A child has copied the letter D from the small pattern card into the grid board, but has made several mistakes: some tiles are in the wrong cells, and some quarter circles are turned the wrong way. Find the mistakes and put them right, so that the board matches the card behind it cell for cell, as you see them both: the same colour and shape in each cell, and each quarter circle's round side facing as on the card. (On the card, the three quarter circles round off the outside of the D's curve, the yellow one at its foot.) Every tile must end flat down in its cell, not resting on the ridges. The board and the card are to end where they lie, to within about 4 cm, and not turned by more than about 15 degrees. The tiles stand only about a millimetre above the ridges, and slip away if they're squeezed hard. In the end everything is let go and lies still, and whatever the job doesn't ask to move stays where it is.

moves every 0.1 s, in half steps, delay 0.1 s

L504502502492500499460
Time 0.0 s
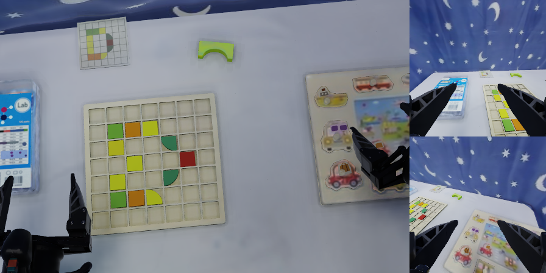C573 R567703312464557574590501544083e575694194 L447703292499527596600500501083e455680152

L508502503486500500460
L517498510472498499460
L523506513458498499478
L526502519456500499491
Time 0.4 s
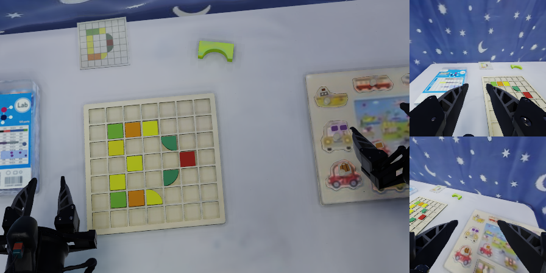C573 R567703312464557574590501544083e575694194 L450707292499545589600499502033e453684157

L525516513450498500500
L518500516476498499500
L516528502455500503500e314484632
L522542503441502503500e347486677
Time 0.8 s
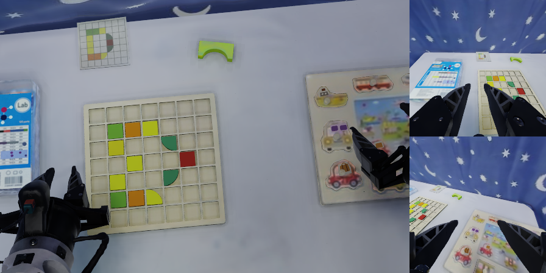C573 R567703312464557574590501544083e575694194 L454707295500563578600496504028e441691174

L524556503427502505500e377482711
L522568503414502508500e325402760
L520578500404504508500e313336789
L499590492393500515500e352316784
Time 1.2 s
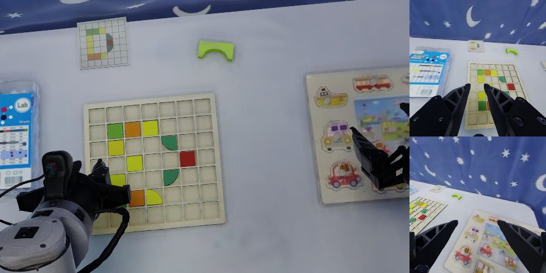C573 R567703312464557574590501544083e575694194 L465712300509577563599488501028e424688197

L464600483389492521500e406318754
L441596487392486525500e459336719
L434566498417482522500e491374658
L446534511448484516500e508416602
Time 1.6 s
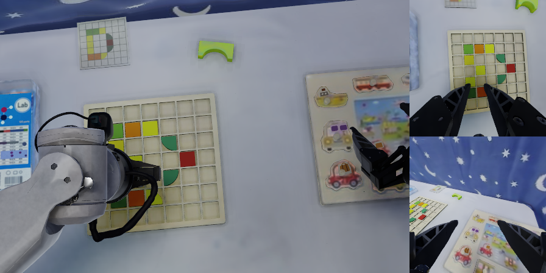C573 R567703312464557574590501544083e575694194 L471727297508599514600491502028e412670231

L471510521487494508500
L498506504
hold
hold
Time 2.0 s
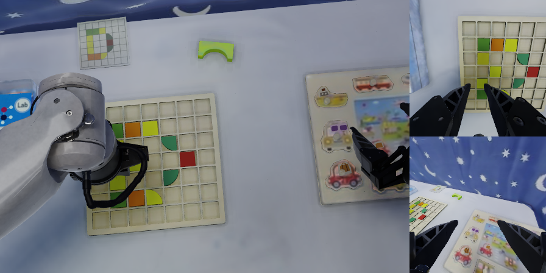C573 R567703312464557574590501544083e575694194 L466730299503600500600497507028e413661243

hold
L504500500e500494504
L516502498500502498500e500482514
L527506497498504498500e501464524
L527510495e500450532
L515512496500502500500e500442532
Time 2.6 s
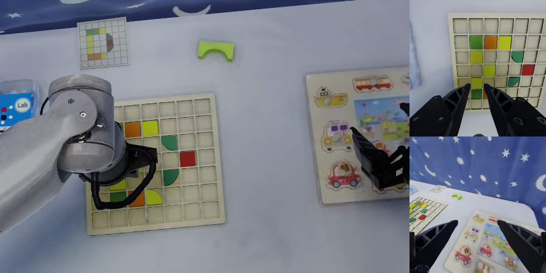C573 R567703312464557574590501544083e575694194 L470731298504600499600496505028e413656246

L500514498e499438528
L488514501501500504500e501440524
L481510504501498504500e502452518
L485504504e501470510
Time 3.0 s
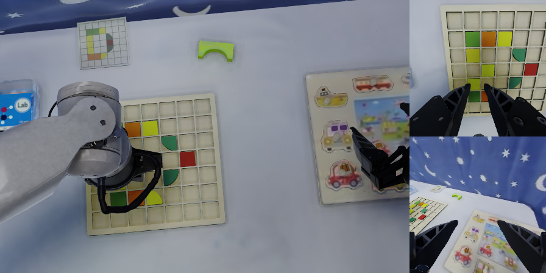C573 R567703312464557574590501544083e575694194 L470734297503600500600497505028e413645251

L492502503e501488504
hold
hold
hold
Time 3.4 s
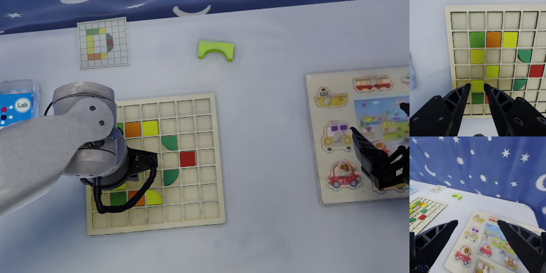C573 R567703312464557574590501544083e575694194 L469735298503600500600497505028e413641252

hold
L500504500
L500512498
L500516498
L500512496
L500504498
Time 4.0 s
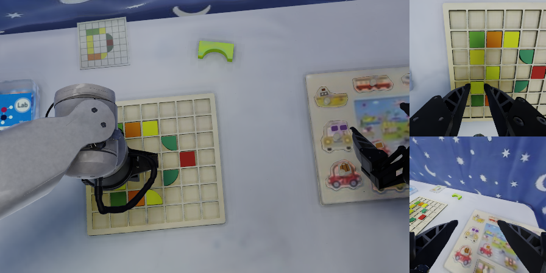C573 R567703312464557574590501544083e575694194 L469736298503600500600497505028e413642252

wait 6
L500502498500498502493
L500502498500498502493
hold
hold
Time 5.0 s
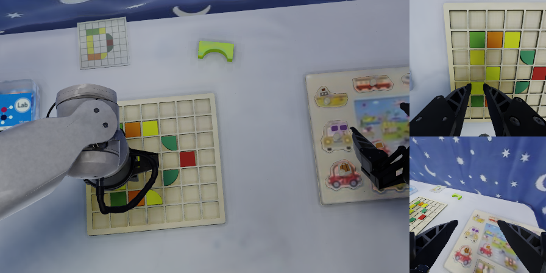C573 R567703312464557574590501544083e575694194 L469737298502600500600498506023e413642252

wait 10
L500494498
L500488500
L500484504
L499480508
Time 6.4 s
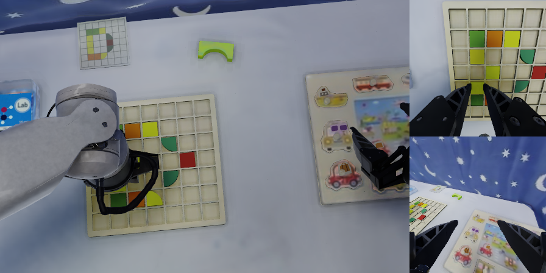C573 R567703312464557574590501544083e575694194 L469736297502600499600498506023e413642252

L499484510
L499486512
L496490530
L496492546
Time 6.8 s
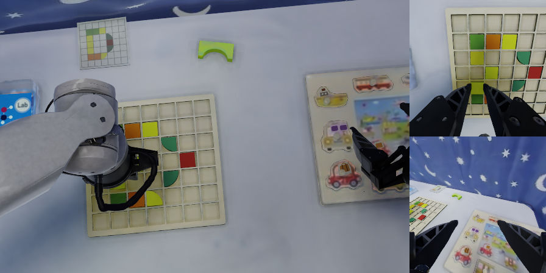C573 R567703312464557574590501544083e575694194 L469734299502600499600498506023e414641253

L497498540
L499504528
L498502514
L499498506
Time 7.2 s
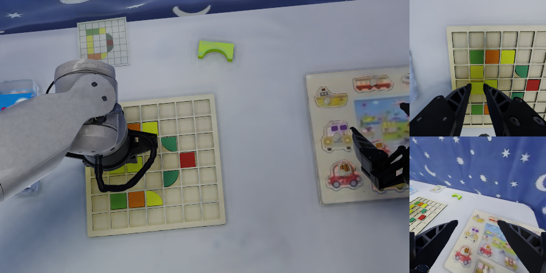C573 R567703312464557574590501544083e575694194 L469735305502600499600498506023e416641255

L500496504
L500496504
L500496504
L500496504
L500498504
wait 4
L500504500
L498510498
L499512496
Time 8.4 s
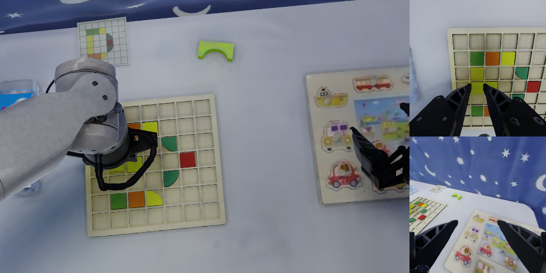C573 R567703312464557574590501544083e575694194 L468735306502600500600498506023e417641255

L501508494
L499506494
L499504494
L501504494
L501504494
L500504496
L500502496
L500502496
L500502498
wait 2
L500502498
L500502496
hold
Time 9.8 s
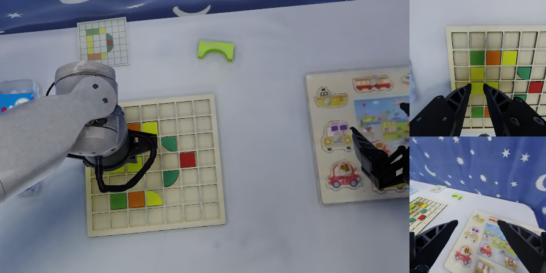C573 R567703312464557574590501544083e575694194 L468736305502600500600498506023e416642255

hold
L502498502
L502498502
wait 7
L500498504
L500498504
L498498504
hold
hold
hold
hold
hold
hold
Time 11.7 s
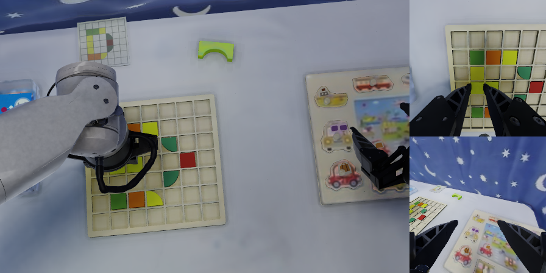C573 R567703312464557574590501544083e575694194 L468736305502600500600498506023e417642255

hold
L500500500500500500505
L500500500500500500505
hold
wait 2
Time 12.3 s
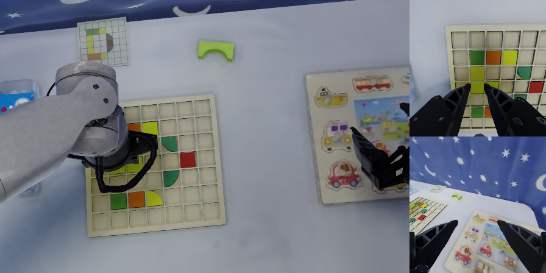C573 R567703312464557574590501544083e575694194 L468736305502600500600498506027e417642255

hold
L500490500
L500480500
L500482496500512500500
L503492490500526500500
L502496480500554500500
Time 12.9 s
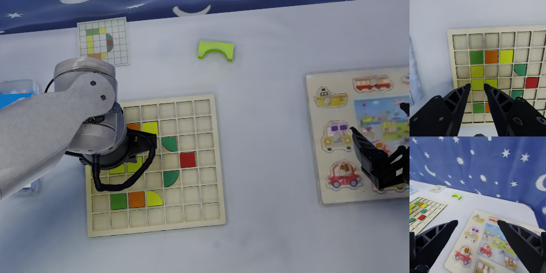C573 R567703312464557574590501544083e575694194 L468733305502600500600498500027e416640255

L502498470500578500500
L502500464498588500500
L507502461498590500500e506428513
L501500462500592502500
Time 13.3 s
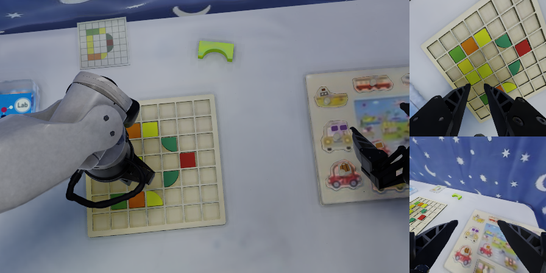C573 R567703312464557574590501544083e575694194 L469733300502600499584498447027e414636254

L499498460500600502500e524408519
L496502453496606501500e534406520
L494504451496610503500e546408522
L489510460495582505500e540436517
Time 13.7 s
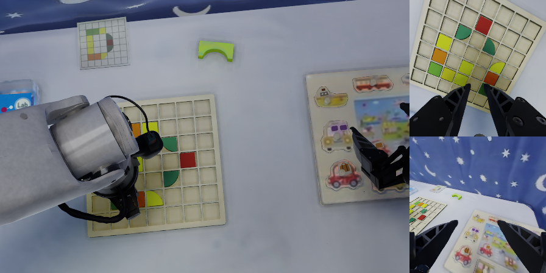C573 R567703312464557574590501544083e575694194 L470733294503600500536499407027e419622258

L491514473498542504500
L498512488500518502500
L499506492
hold
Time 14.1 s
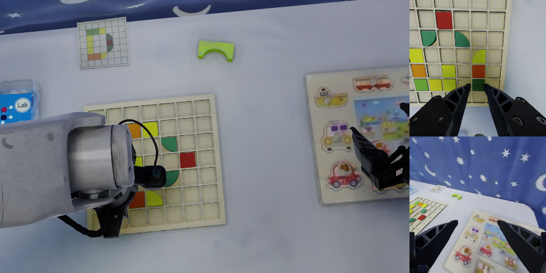C573 R567703312464557574590501544083e575694194 L469735290500600498507498400027e423615260

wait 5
L500506498
L500512496
L500514496
L500508498
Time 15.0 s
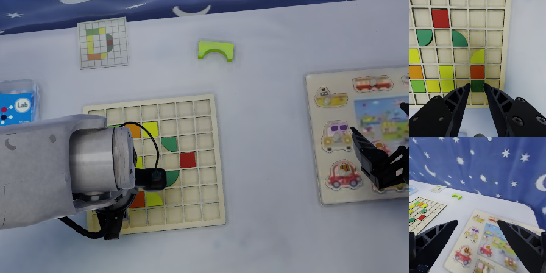C573 R567703312464557574590501544083e575694194 L469736290500600498506498400027e424615260

hold
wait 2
L500502500500500500493
L500502498500500500493
hold
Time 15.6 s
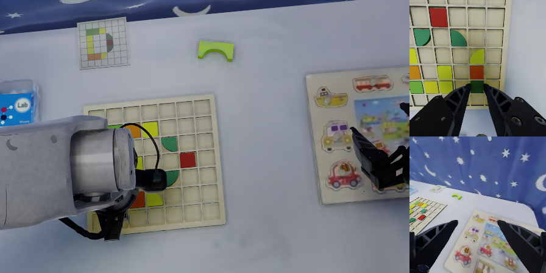C573 R567703312464557574590501544083e575694194 L469736290500600498506498400024e424616260

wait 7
L500494502
L501488504
L501484504
L501482504
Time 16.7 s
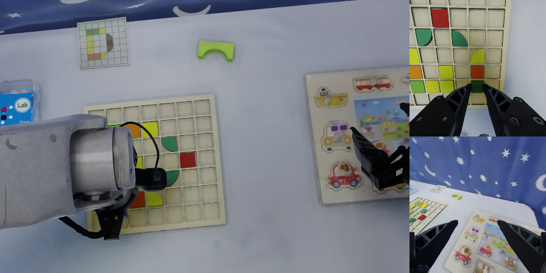C573 R567703312464557574590501544083e575694194 L469736290500600498506498400023e424615260

L509486507
L515490510
L530492532
L544492550e553496527
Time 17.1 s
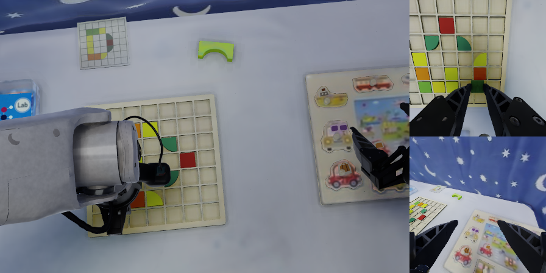C573 R567703312464557574590501544083e575694194 L472734292499600498506498400023e426614261

L551496559e563500530
L545500560
L533506544500496498500
L523508529
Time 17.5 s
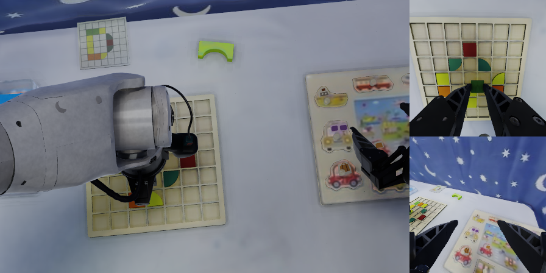C573 R567703312464557574590501544083e575694194 L481734303499600498506498400023e437615267

L511506511
L508500503
hold
L502498498
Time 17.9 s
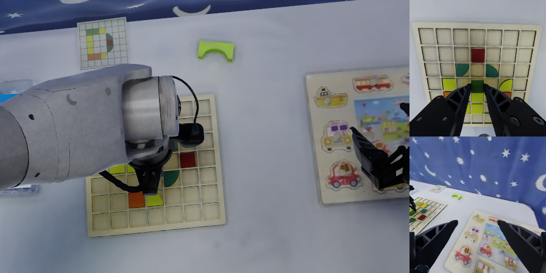C573 R567703312464557574590501544083e575694194 L483735306500600498507498400023e439617268

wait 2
L500504498
L500512498
L500514498
L498506500
L498504502
hold
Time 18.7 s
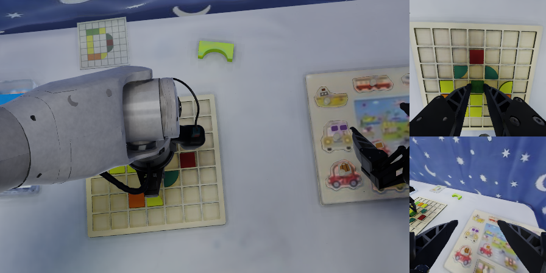C573 R567703312464557574590501544083e575694194 L483736305501600498507498400023e439618268

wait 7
L500500502500500500505
L500500500500500500505
hold
hold
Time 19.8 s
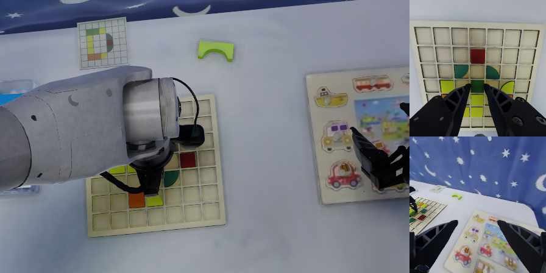C573 R567703312464557574590501544083e575694194 L483736306500600498507498400027e440618268

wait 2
L500488500
L500478500
L494480513
L489488525
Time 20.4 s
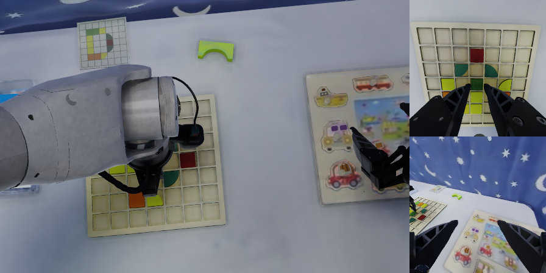C573 R567703312464557574590501544083e575694194 L483734305500600497507497400027e439617268

L469494557
L456494579
L462504566
L477514541
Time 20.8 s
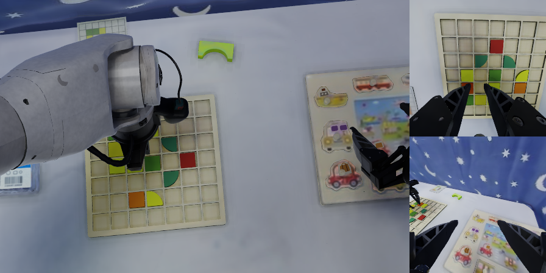C573 R567703312464557574590501544083e575694194 L477733316501600498507498400027e441618268

L492512515
L497502506
hold
hold
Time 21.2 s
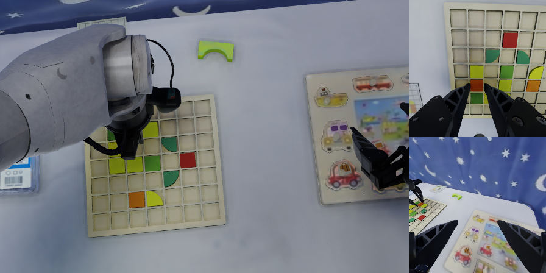C573 R567703312464557574590501544083e575694194 L475735319500600498507498400027e442620269

L500504502
L500510500
L500512498
L500508500
L498502500
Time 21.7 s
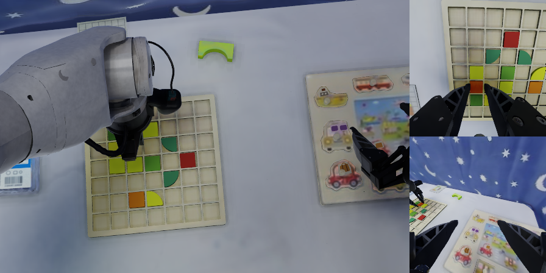C573 R567703312464557574590501544083e575694194 L475736319500600498508498400027e442621269

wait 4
L500502500500500500493
L500502500500500500493
hold
hold
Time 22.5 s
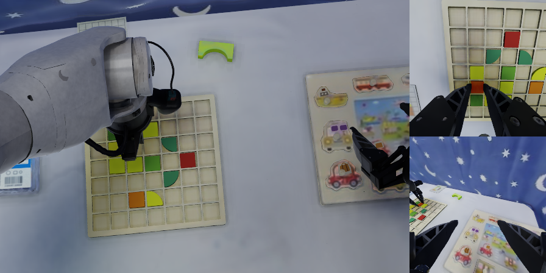C573 R567703312464557574590501544083e575694194 L475737319501600498508498400023e442621269

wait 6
L500494502
L500488504
L499484506
L499482508
L499486492
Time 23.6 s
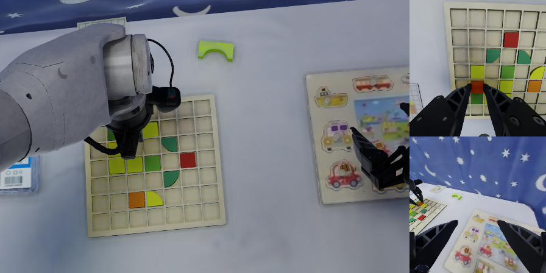C573 R567703312464557574590501544083e575694194 L474735320500600498507498400023e442620269

L497488475
L494490447
L494490431
L494492421
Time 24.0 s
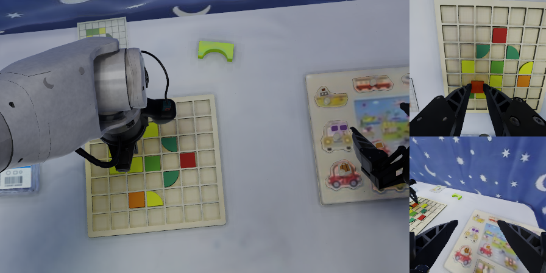C573 R567703312464557574590501544083e575694194 L472734313500600498508498400023e437616267

L494494419
L494498419
L492500418
L493504441
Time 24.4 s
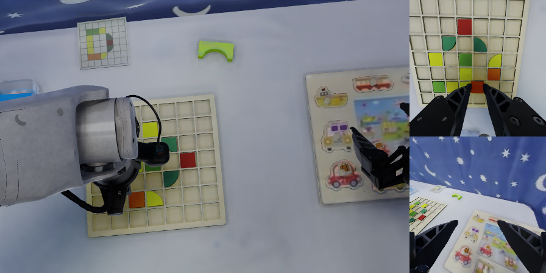C573 R567703312464557574590501544083e575694194 L470734296500600498508498400023e428613262

L496506463
L500504486e504494500
L501502494e508494503
L501496504
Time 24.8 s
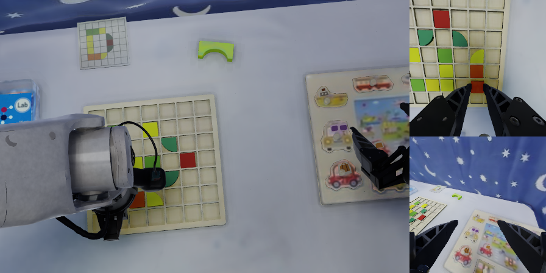C573 R567703312464557574590501544083e575694194 L469735289501600497508497400023e425612260

L500496504
L500496504
L500496502
hold
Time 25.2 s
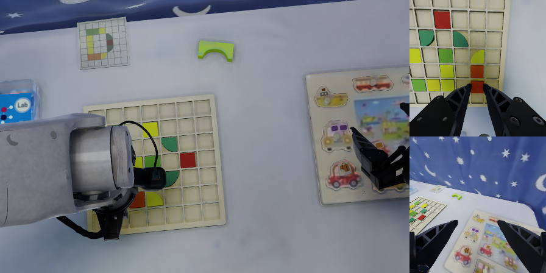C573 R567703312464557574590501544083e575694194 L469735290500600498507498400023e426612261

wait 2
L500506500
L502512498
L502512498
L500506498
hold
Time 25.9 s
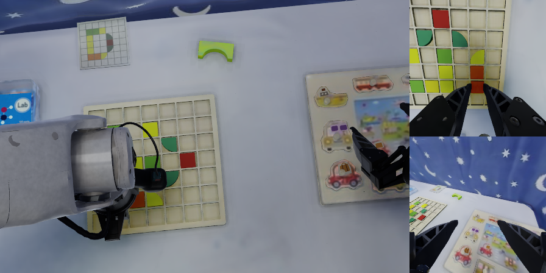C573 R567703312464557574590501544083e575694194 L470736290500600498507498400023e426613261

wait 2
L500504500
L500506500
L500504500500500500505
L500500500500500500505
hold
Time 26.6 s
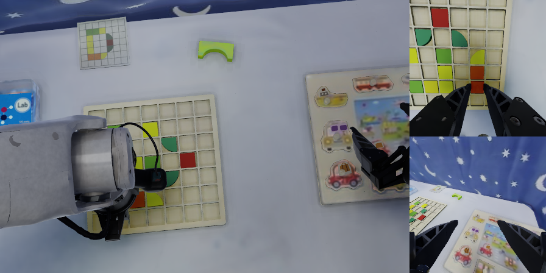C573 R567703312464557574590501544083e575694194 L470736289501600498508498400025e426613261

hold
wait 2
L500488502
L500478502
L507480509
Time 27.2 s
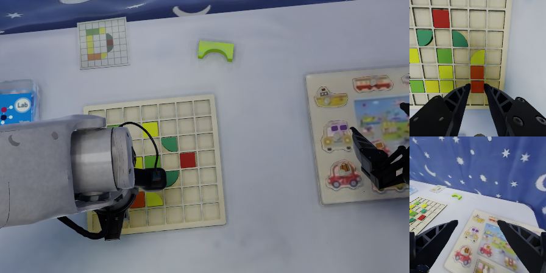C573 R567703312464557574590501544083e575694194 L469735290501600498508498400027e426613261

L514488514
L532492536
L544494552
L551498559
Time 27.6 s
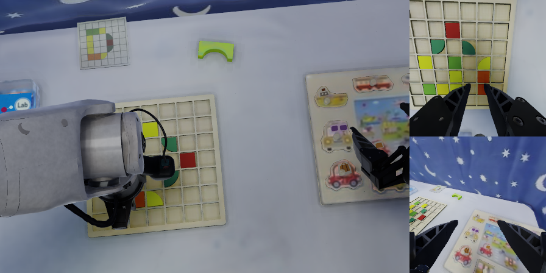C573 R567703312464557574590501544083e575694194 L474733295500600498507498400027e430612263

L547502558
L535508543e548514520
L523514527e535512514
L507510511
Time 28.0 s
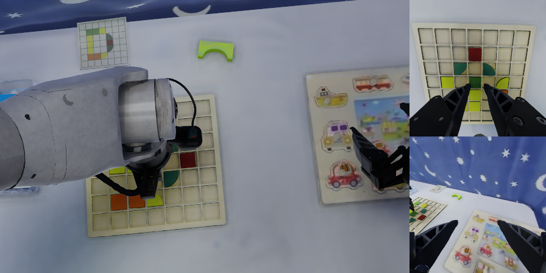C573 R567703312464557574590501544083e575694194 L482734305501600498507498400027e440615267

L502504500
hold
hold
L500506498
L500512496
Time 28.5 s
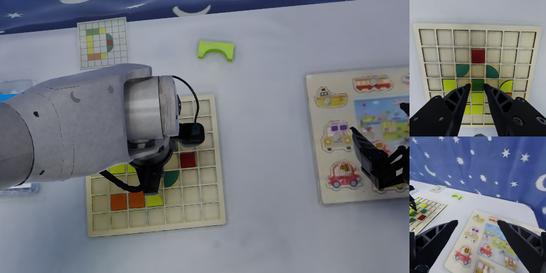C573 R567703312464557574590501544083e575694194 L483735306500600498507498400027e441616268

L500514498
L500508500
hold
hold
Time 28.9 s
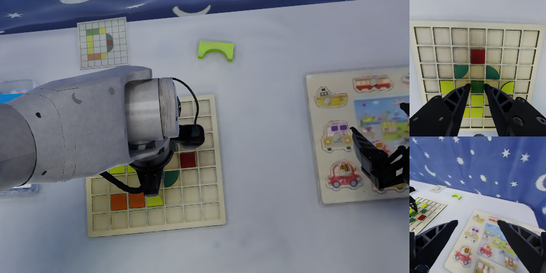C573 R567703312464557574590501544083e575694194 L483736306501600498508498400027e441617268

hold
L500502498500500502493
L500502498500500502493
L500502498500500500495
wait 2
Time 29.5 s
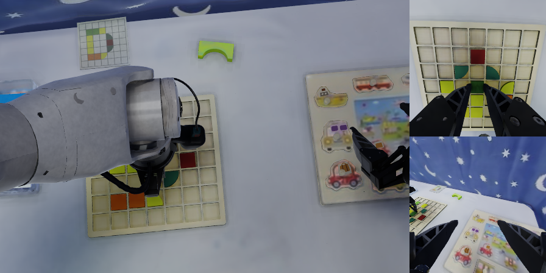C573 R567703312464557574590501544083e575694194 L483736305500600498508498400023e442617268

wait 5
L500494500
L500486502
L500484502
L500484504
L497486506
L493488511
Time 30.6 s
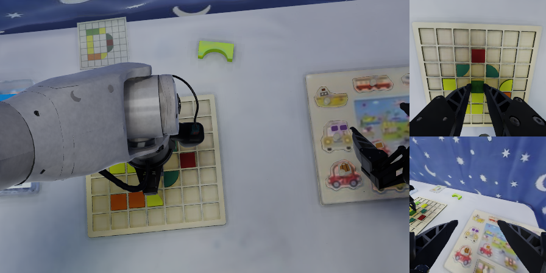C573 R567703312464557574590501544083e575694194 L483734306500600498508498400023e441615268

L482492530
L472492547
L469496557
L469502555
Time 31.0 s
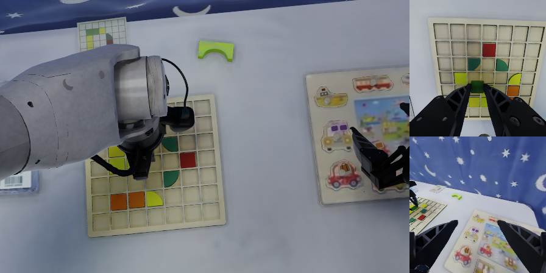C573 R567703312464557574590501544083e575694194 L479733312500600498507498400023e442615268

L477508537
L487510525
L495506509
L498500504
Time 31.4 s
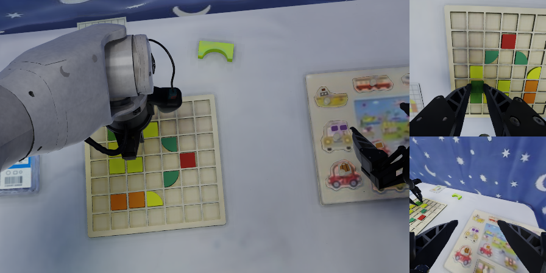C573 R567703312464557574590501544083e575694194 L475734319500600498508498400023e444618269

hold
hold
L500506500
L500512500
L500514498
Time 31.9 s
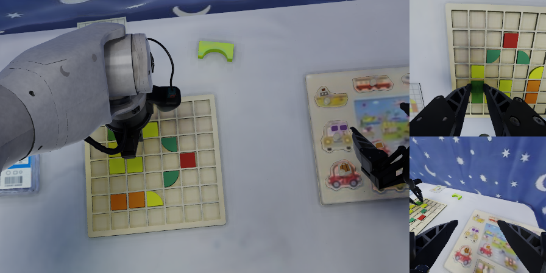C573 R567703312464557574590501544083e575694194 L475735319500600498508498400023e444619269

L500506500
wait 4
L500500502
L500500502500500500505
L500500500500500500505
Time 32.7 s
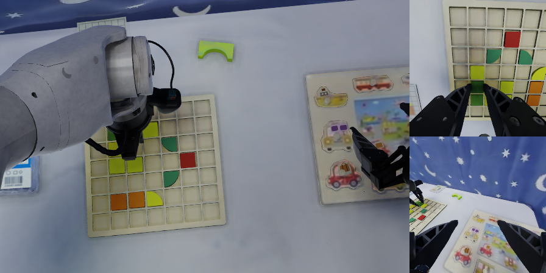C573 R567703312464557574590501544083e575694194 L475736319500600498508498400024e444620269

hold
hold
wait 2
L500490500
L500480500
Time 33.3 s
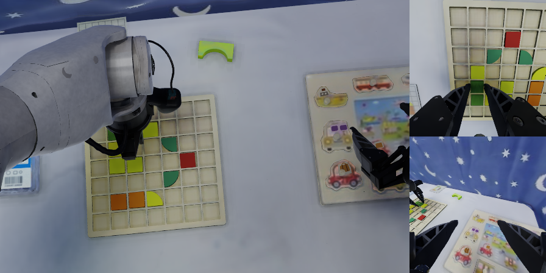C573 R567703312464557574590501544083e575694194 L475736319500600498508498400027e444619269

L499480492
L503486478
L508494449
L509496427
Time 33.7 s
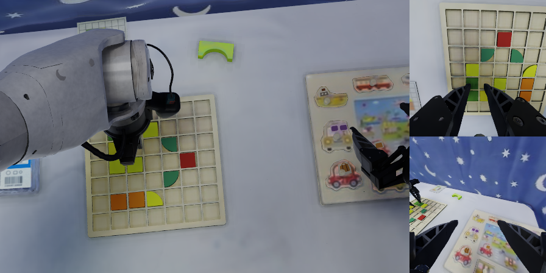C573 R567703312464557574590501544083e575694194 L474734316500600498508498400027e442616268

L510504437
L509510461
L504506484
L503502494
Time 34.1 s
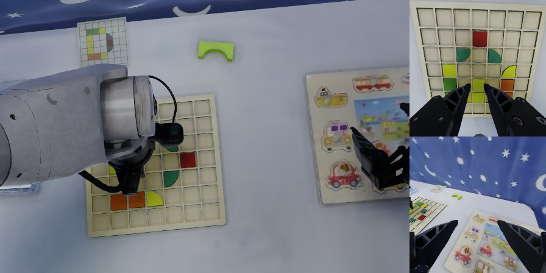C573 R567703312464557574590501544083e575694194 L475735305500600498507498400027e437614266

hold
hold
L502504500
L502510500
L500510500
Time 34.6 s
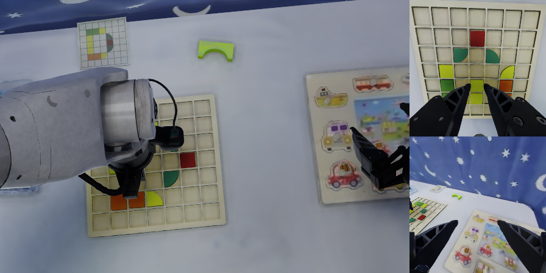C573 R567703312464557574590501544083e575694194 L475736305500600498508498400027e437615266

L500504502
hold
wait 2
L500502500500500500493
L500502500500500500493
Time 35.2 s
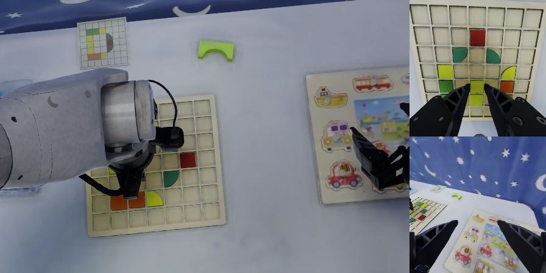C573 R567703312464557574590501544083e575694194 L476736305500600498508498400026e437615267

hold
L500500500
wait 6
L500492502
L501486504
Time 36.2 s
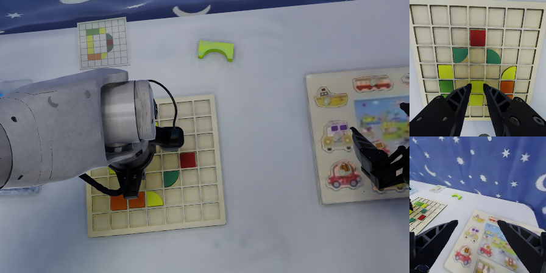C573 R567703312464557574590501544083e575694194 L476736305500600498508498400023e437615267

L501482506
L501482504
L495486493
L490488485
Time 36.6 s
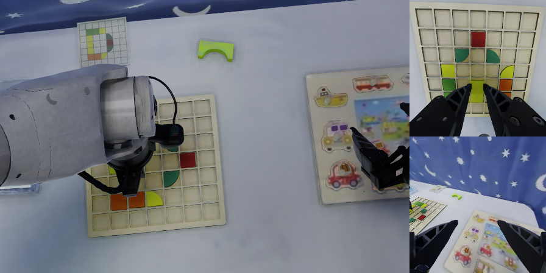C573 R567703312464557574590501544083e575694194 L475734305500600498508498400023e437613266

L475492471
L464496461
L470502468
L484506480
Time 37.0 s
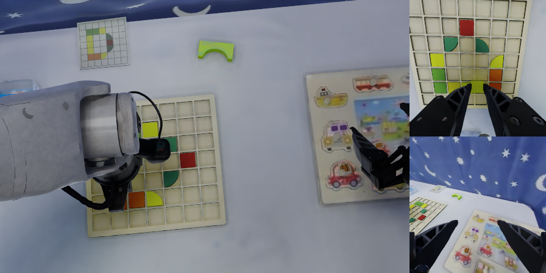C573 R567703312464557574590501544083e575694194 L470734299500600497508497400023e432611263

L493502493
hold
hold
hold
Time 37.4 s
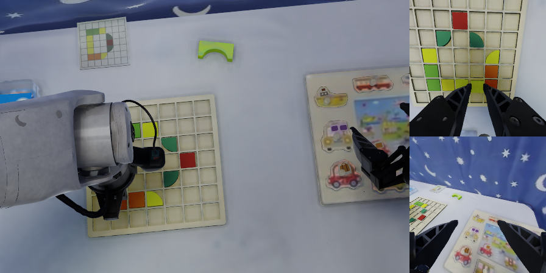C573 R567703312464557574590501544083e575694194 L469734297500600498508498400023e430611263

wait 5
L500506500
L500512500
L500514498
L500508500
hold
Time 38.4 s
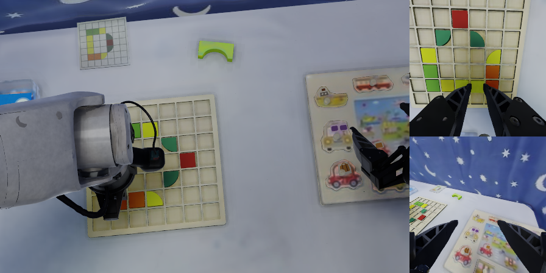C573 R567703312464557574590501544083e575694194 L469736297500600498508498400023e430612263

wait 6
L500502498
hold
L498502500500500500505
L500502500500500500505
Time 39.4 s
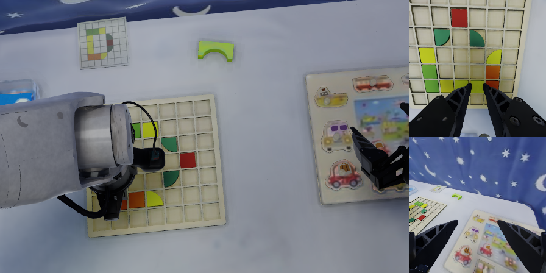C573 R567703312464557574590501544083e575694194 L469736297500600498508498400024e430612263

hold
hold
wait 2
L500488500
L500476500
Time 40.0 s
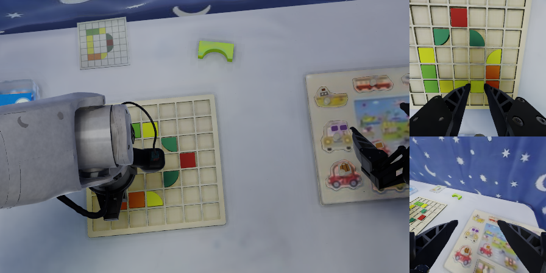C573 R567703312464557574590501544083e575694194 L469736297500600498508498400027e430612263

L511478495
L523488491
L549496478
L572498469
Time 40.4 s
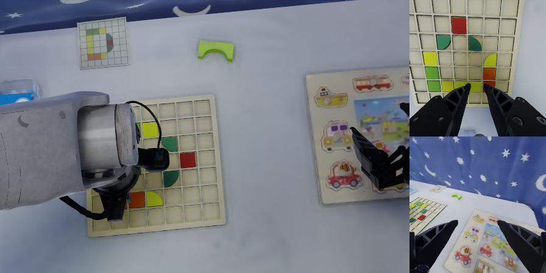C573 R567703312464557574590501544083e575694194 L472733296500600498508498400027e431611263

L560508467
L537514478
L515510490e515502506
L506502497e512494503
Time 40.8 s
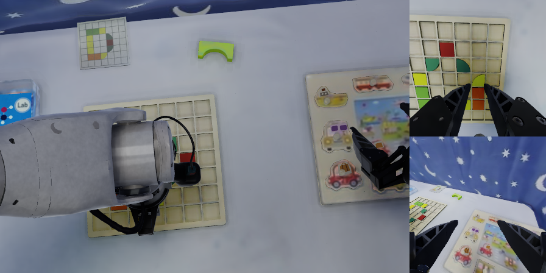C573 R567703312464557574590501544083e575694194 L482735291500600498508498400027e434613265

L498498502
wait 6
L500506500
L500512500
L500512500
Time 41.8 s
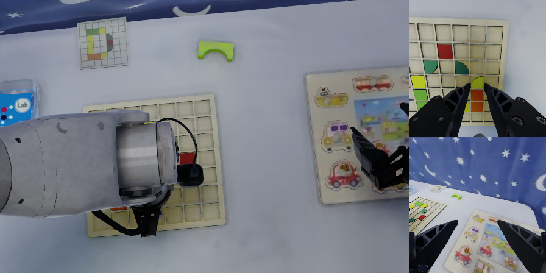C573 R567703312464557574590501544083e575694194 L482735291500600498508498400027e436613266

L500506500
hold
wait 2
L500502502
L500504502
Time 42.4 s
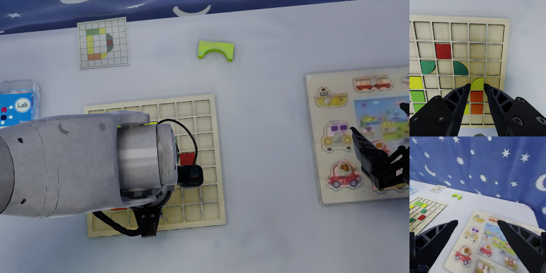C573 R567703312464557574590501544083e575694194 L482736291500600498508498400027e436614266

L500502500500500500493
L500502498500500500493
hold
hold
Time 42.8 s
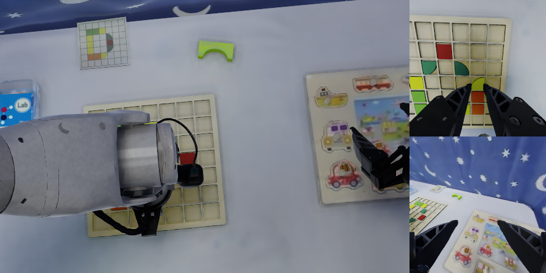C573 R567703312464557574590501544083e575694194 L482736291500600498508498400023e436614266

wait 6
L500494500
L500486500
L500482500
L502482500
L502488498500510500500
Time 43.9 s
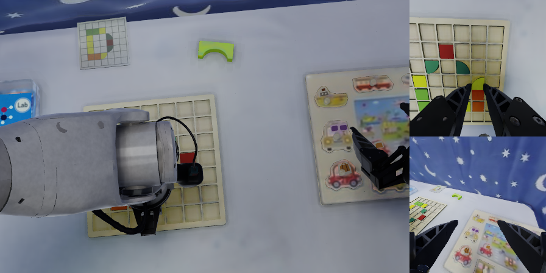C573 R567703312464557574590501544083e575694194 L482734291500600498508498400023e436612266

L500490498500520500500e518476500
L500494500500544500500e532466502
L500492504500564500500
L498494502500572502500
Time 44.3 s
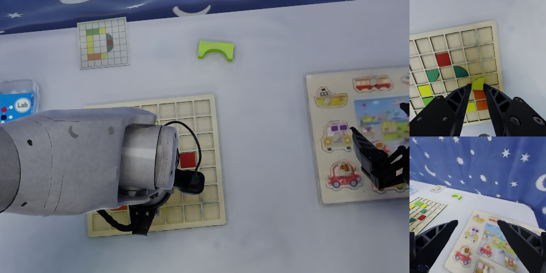C573 R567703312464557574590501544083e575694194 L483733291500600498482498402023e440608266

L498496504500574502500
L500498502500574502500
L500498504500572502500
L500498504500572502500
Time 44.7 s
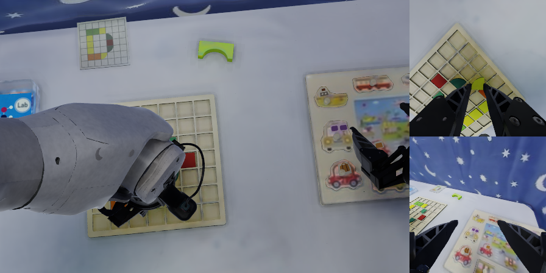C573 R567703312464557574590501544083e575694194 L484733291499600498432498427023e447603266

L497498506502574500500
L499498506502572500500
L500502504500568502500
L501506504500548500500
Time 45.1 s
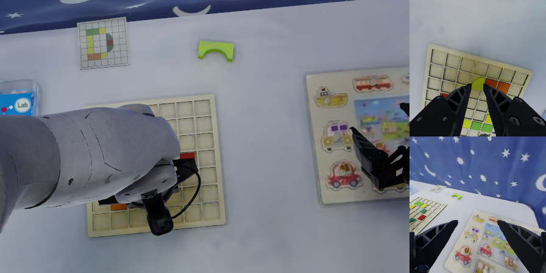C573 R567703312464557574590501544083e575694194 L484733292498600499403498474023e453601266

L499508506500528500500
L498506502500512500500e516500502
Le512496499
L498498502
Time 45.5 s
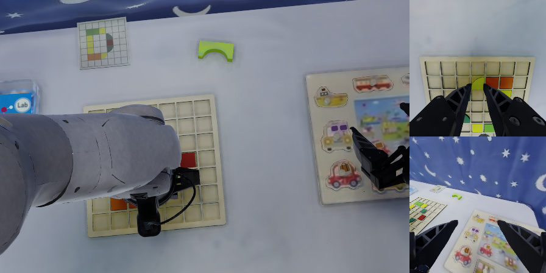C573 R567703312464557574590501544083e575694194 L484735292498600499400498493023e456601266

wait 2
L500504502
L500510502
L498512502
L498508500
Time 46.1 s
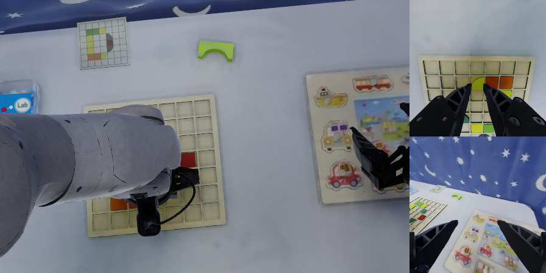C573 R567703312464557574590501544083e575694194 L484735293498600500400498492023e456601266

hold
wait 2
L502504500
L502504502
L500502502500500500505
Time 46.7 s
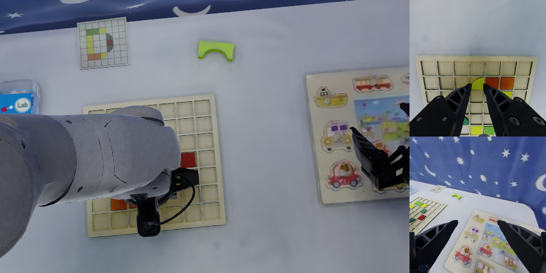C573 R567703312464557574590501544083e575694194 L484736293498600500400498492023e456602267

L500502500500500500505
hold
hold
hold
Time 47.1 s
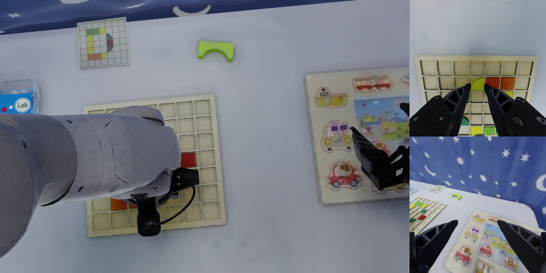C573 R567703312464557574590501544083e575694194 L484736293498600500400498492027e456602267

hold
L500488500
L500476500
L507478507
L514488514
L532492532
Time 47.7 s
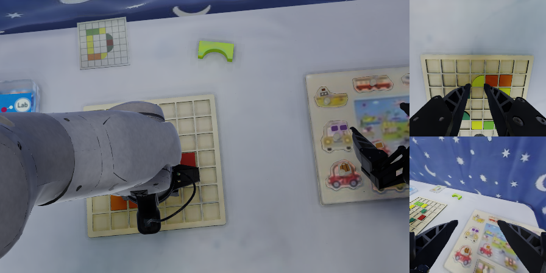C573 R567703312464557574590501544083e575694194 L485733294498600500400498492027e457600266

L547494544
L552498551
L550502553
L538508539
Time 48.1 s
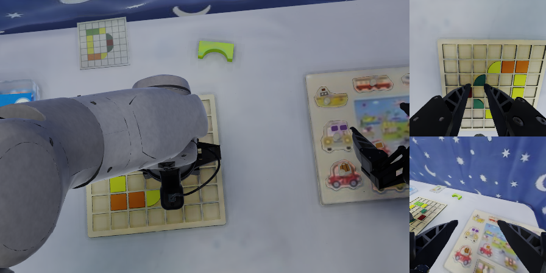C573 R567703312464557574590501544083e575694194 L493733302498600500400498492027e462604268

L525512525
L511508509
L504502502
hold
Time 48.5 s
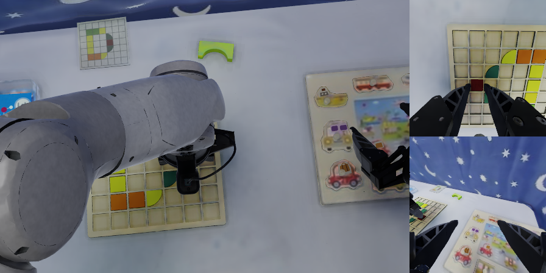C573 R567703312464557574590501544083e575694194 L497735307498600500400498492027e465609269

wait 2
L500506498
L500512498
L500512498
L498506500
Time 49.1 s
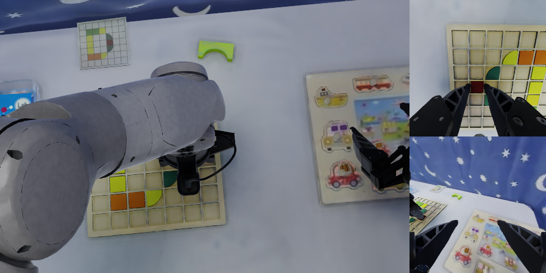C573 R567703312464557574590501544083e575694194 L498736306498600499400498492027e465610269

L500500502e490506503
Le490506503
hold
hold
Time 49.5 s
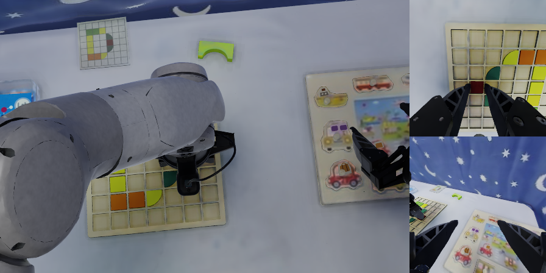C573 R567703312464557574590501544083e575694194 L497736307498600500400498492027e464610269

hold
L500500500500500500493
L500500500500500500493
hold
hold
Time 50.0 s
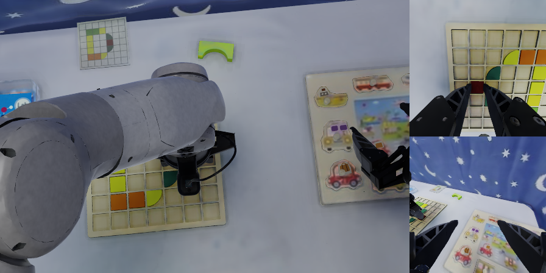C573 R567703312464557574590501544083e575694194 L498736307498600500400498492023e464610269

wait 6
L500494502
L500486504
L501482504
L501482504
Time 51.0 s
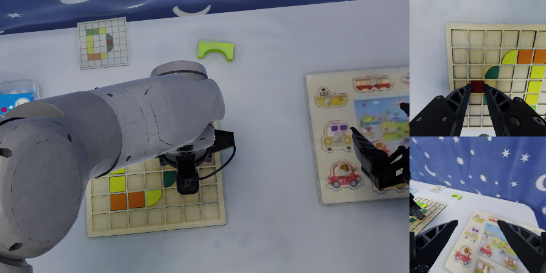C573 R567703312464557574590501544083e575694194 L497735307498600500400498492023e463610269

L496488498
L491490495
L476494495e474492499
L464496500e468492498
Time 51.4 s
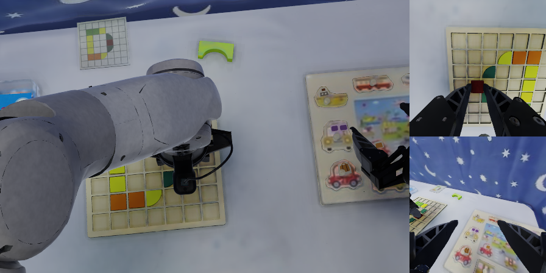C573 R567703312464557574590501544083e575694194 L495733306498600499400498492023e462608269

L472502499
L484506498
L494504499
hold
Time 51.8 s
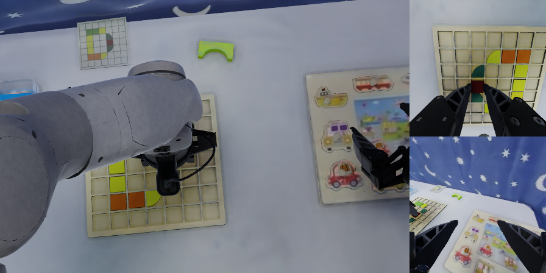C573 R567703312464557574590501544083e575694194 L490734306498600500400498492023e458608269

hold
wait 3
L500506500
L498512500
L498514500
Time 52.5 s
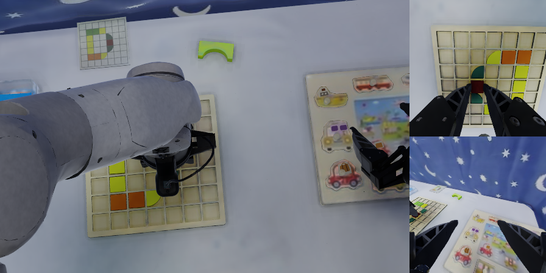C573 R567703312464557574590501544083e575694194 L490735306498600500400498492023e458608269

L500506502
hold
hold
hold
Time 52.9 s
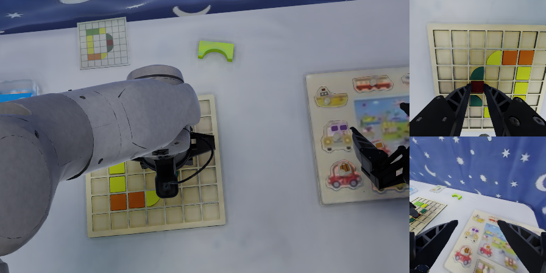C573 R567703312464557574590501544083e575694194 L490736306498600500400498492023e458609269

hold
L502500502
L502500502500500500505
L500500500500500500505
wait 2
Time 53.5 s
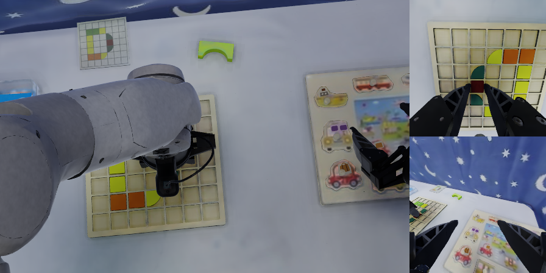C573 R567703312464557574590501544083e575694194 L490736306498600500400498492027e458609269

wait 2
L500490500
L500478500
L501480510
L500488516
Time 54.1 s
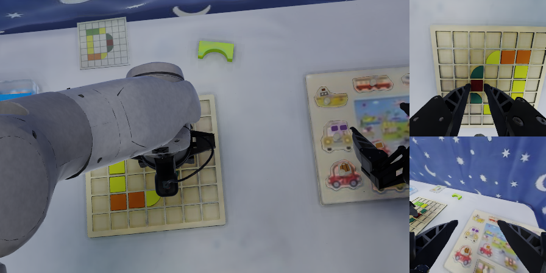C573 R567703312464557574590501544083e575694194 L490734306498600500400498492027e458608269

L498494534
L498498548
L497508542
L496514530
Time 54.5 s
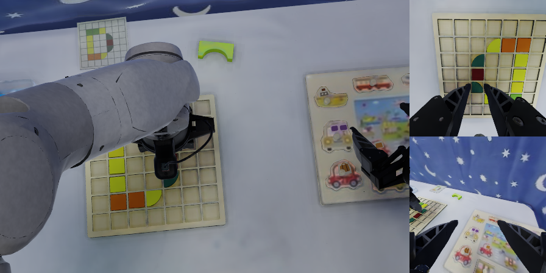C573 R567703312464557574590501544083e575694194 L490733313498600499400498493027e458610269

L499510512
L499502506
hold
hold
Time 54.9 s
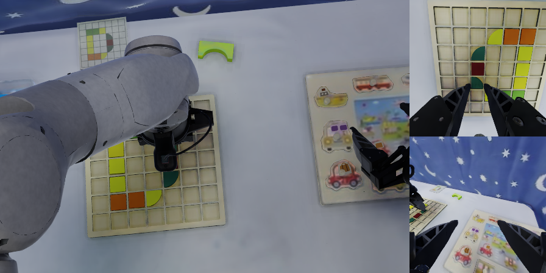C573 R567703312464557574590501544083e575694194 L490735315498600500400498492027e459612270

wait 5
L500506500
L500512500
L500512500
L500506502
hold
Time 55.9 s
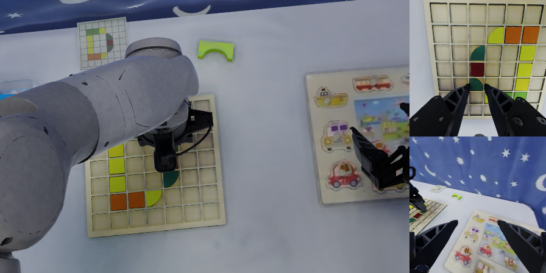C573 R567703312464557574590501544083e575694194 L489736315498600500400498492027e459614270

hold
hold
L500502500500500500493
L500502500500500500493
hold
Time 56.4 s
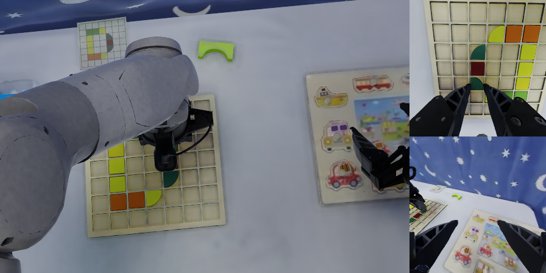C573 R567703312464557574590501544083e575694194 L490736315498600500400498492024e459614270

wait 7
L498494500
L498486502
L498482502
L500482504
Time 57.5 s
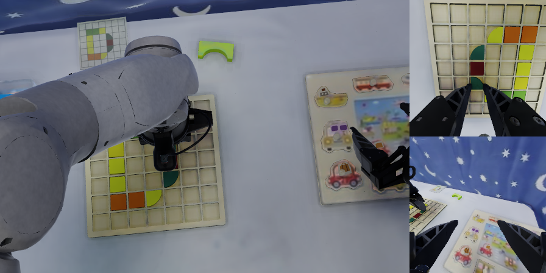C573 R567703312464557574590501544083e575694194 L489735315498600500400498493023e459613270

L504486499500490500500
L504490497500480500500
L502492496500458500500
L502490498500438500500
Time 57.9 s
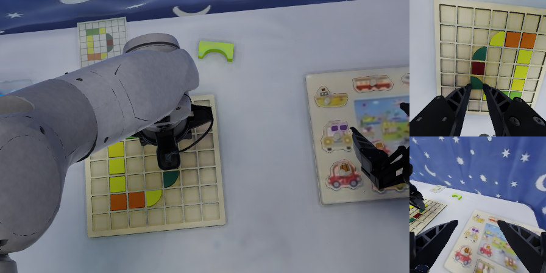C573 R567703312464557574590501544083e575694194 L489734315498600499402497480023e459612270

L502492498502432500500
L502494496502430498500
L503496494500430498500
L503498494498430500500
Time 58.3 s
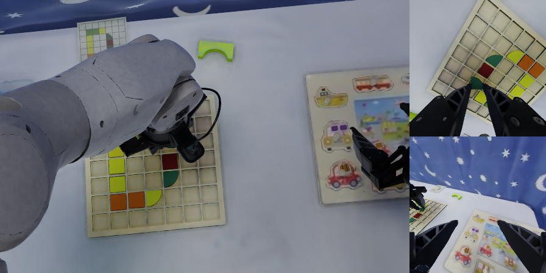C573 R567703312464557574590501544083e575694194 L489733315498600499425498434023e456612270

L505500495498430500500
L504498499500430498500
L504496499500430498500
L504498497500428498500e488506501
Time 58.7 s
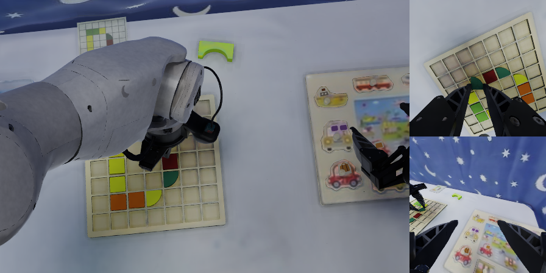C573 R567703312464557574590501544083e575694194 L489733314499600498470498405023e453614270

L507498495500428498500e486508500
L503498494500430500500
L505498495500430498500
L505498495500430498500
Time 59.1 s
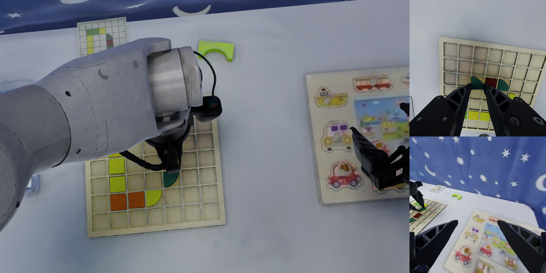C573 R567703312464557574590501544083e575694194 L489733313500600499525499403023e449617270

L505498495498430498500
L507500493498430498500e496504500
L504498497500430498500e512486501
L498494504502426502500
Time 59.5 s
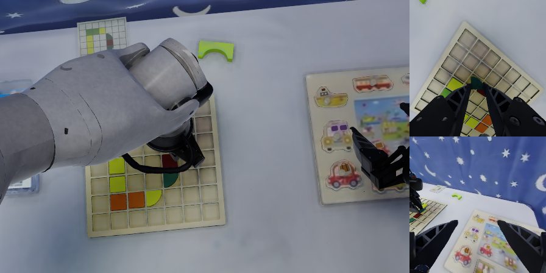C573 R567703312464557574590501544083e575694194 L490733312502600498570497429023e444621270

L496496501500426502500
L500496500502428502500
L498496504502430502500
L500500500500434500500
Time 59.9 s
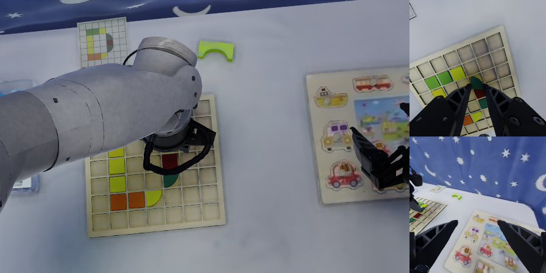C573 R567703312464557574590501544083e575694194 L490733311502600499597498477023e445620270

L500504502502454500500
L500508500500472500500e470538496
L502504498500488498500e470536496
L504502500
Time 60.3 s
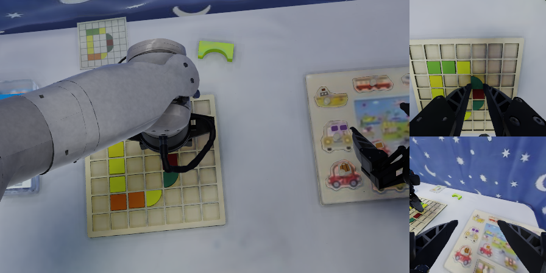C573 R567703312464557574590501544083e575694194 L489735311501600500600499507023e443623270

L506496503
L504496502
L504496502
L504496502
hold
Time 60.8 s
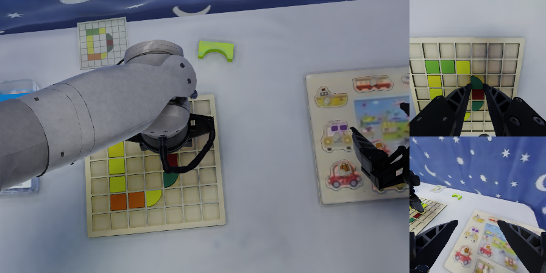C573 R567703312464557574590501544083e575694194 L490735311502600500600498507023e442625269

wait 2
L500504500
L500510500
L500512500
L500510498e486530496
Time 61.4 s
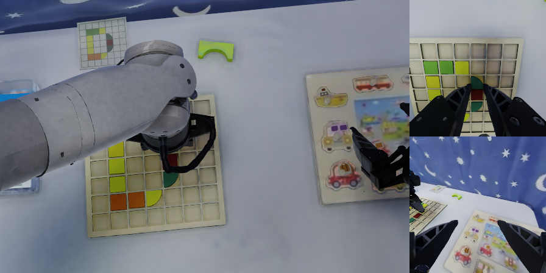C573 R567703312464557574590501544083e575694194 L490735311503600500600497507023e442625269

L498506500e484528496
L500504496
L500502496
hold
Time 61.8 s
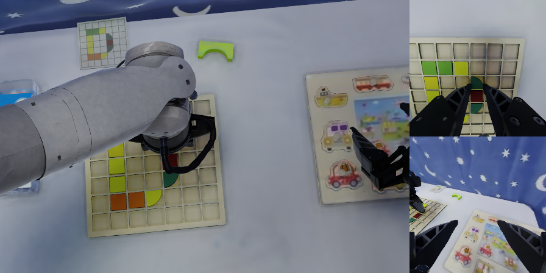C573 R567703312464557574590501544083e575694194 L490736311502600501600497507023e440628269

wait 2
L498504498
L498504498
L498502498500500502505
L498500500500500500505e490516497
Le490516497
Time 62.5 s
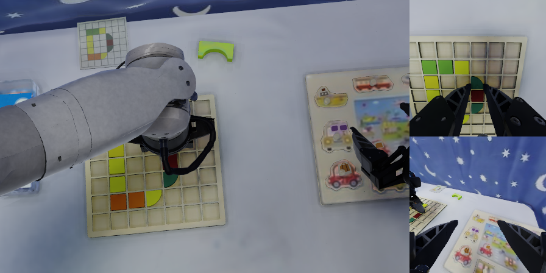C573 R567703312464557574590501544083e575694194 L490736311502600500600498507026e440629269

hold
hold
hold
L500490500
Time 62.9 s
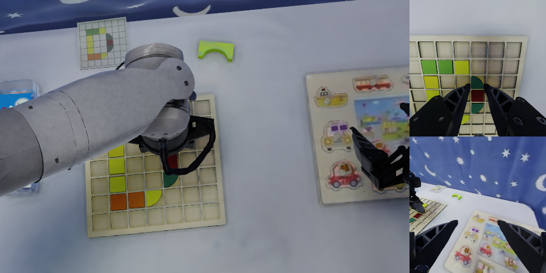C573 R567703312464557574590501544083e575694194 L490736311502600500600498507027e439630268

L500482500
L491476495500500500517e471512488
L479474487500500500517e456516482
L460466465500498500509
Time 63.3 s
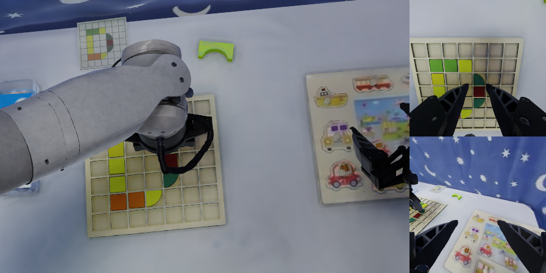C573 R567703312464557574590501544083e575694194 L488733310502600500600498507039e434630267

L443450453
L432448449
L430456443e413492439
L430470443e417506435
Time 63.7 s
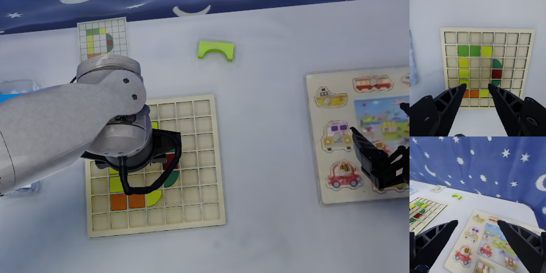C573 R567703312464557574590501544083e575694194 L475724300502600500600498508044e420626259

L436480444
L455490460
L470494478
L487498492
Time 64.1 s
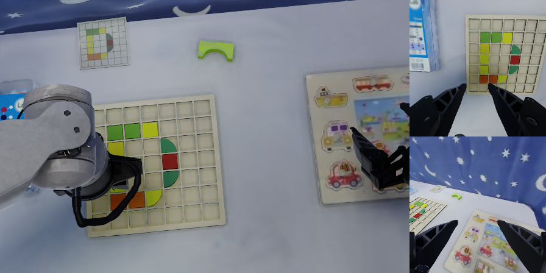C573 R567703312464557574590501544083e575694194 L464720291502600500600498508044e407626248

L494498501
hold
L498498504
hold
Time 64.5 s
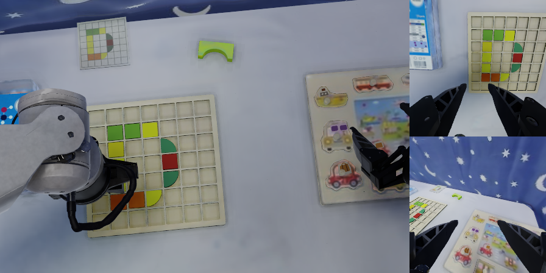C573 R567703312464557574590501544083e575694194 L463720290502600500600498508044e406625246

hold
hold
hold
hold
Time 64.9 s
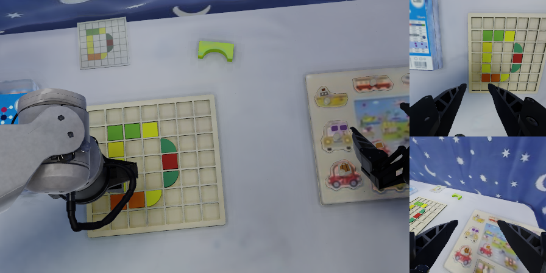C573 R567703312464557574590501544083e575694194 L463720290502600500600498508044e406625246

hold
hold
hold
hold
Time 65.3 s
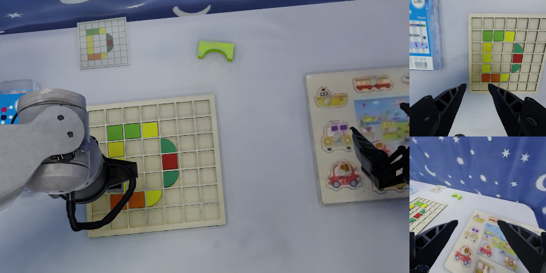C573 R567703312464557574590501544083e575694194 L463720290502600500600498508044e406625246

hold
hold
hold
hold
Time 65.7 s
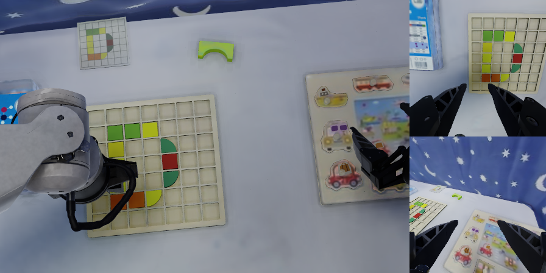C573 R567703312464557574590501544083e575694194 L463720290502600500600498508044e406625246

done
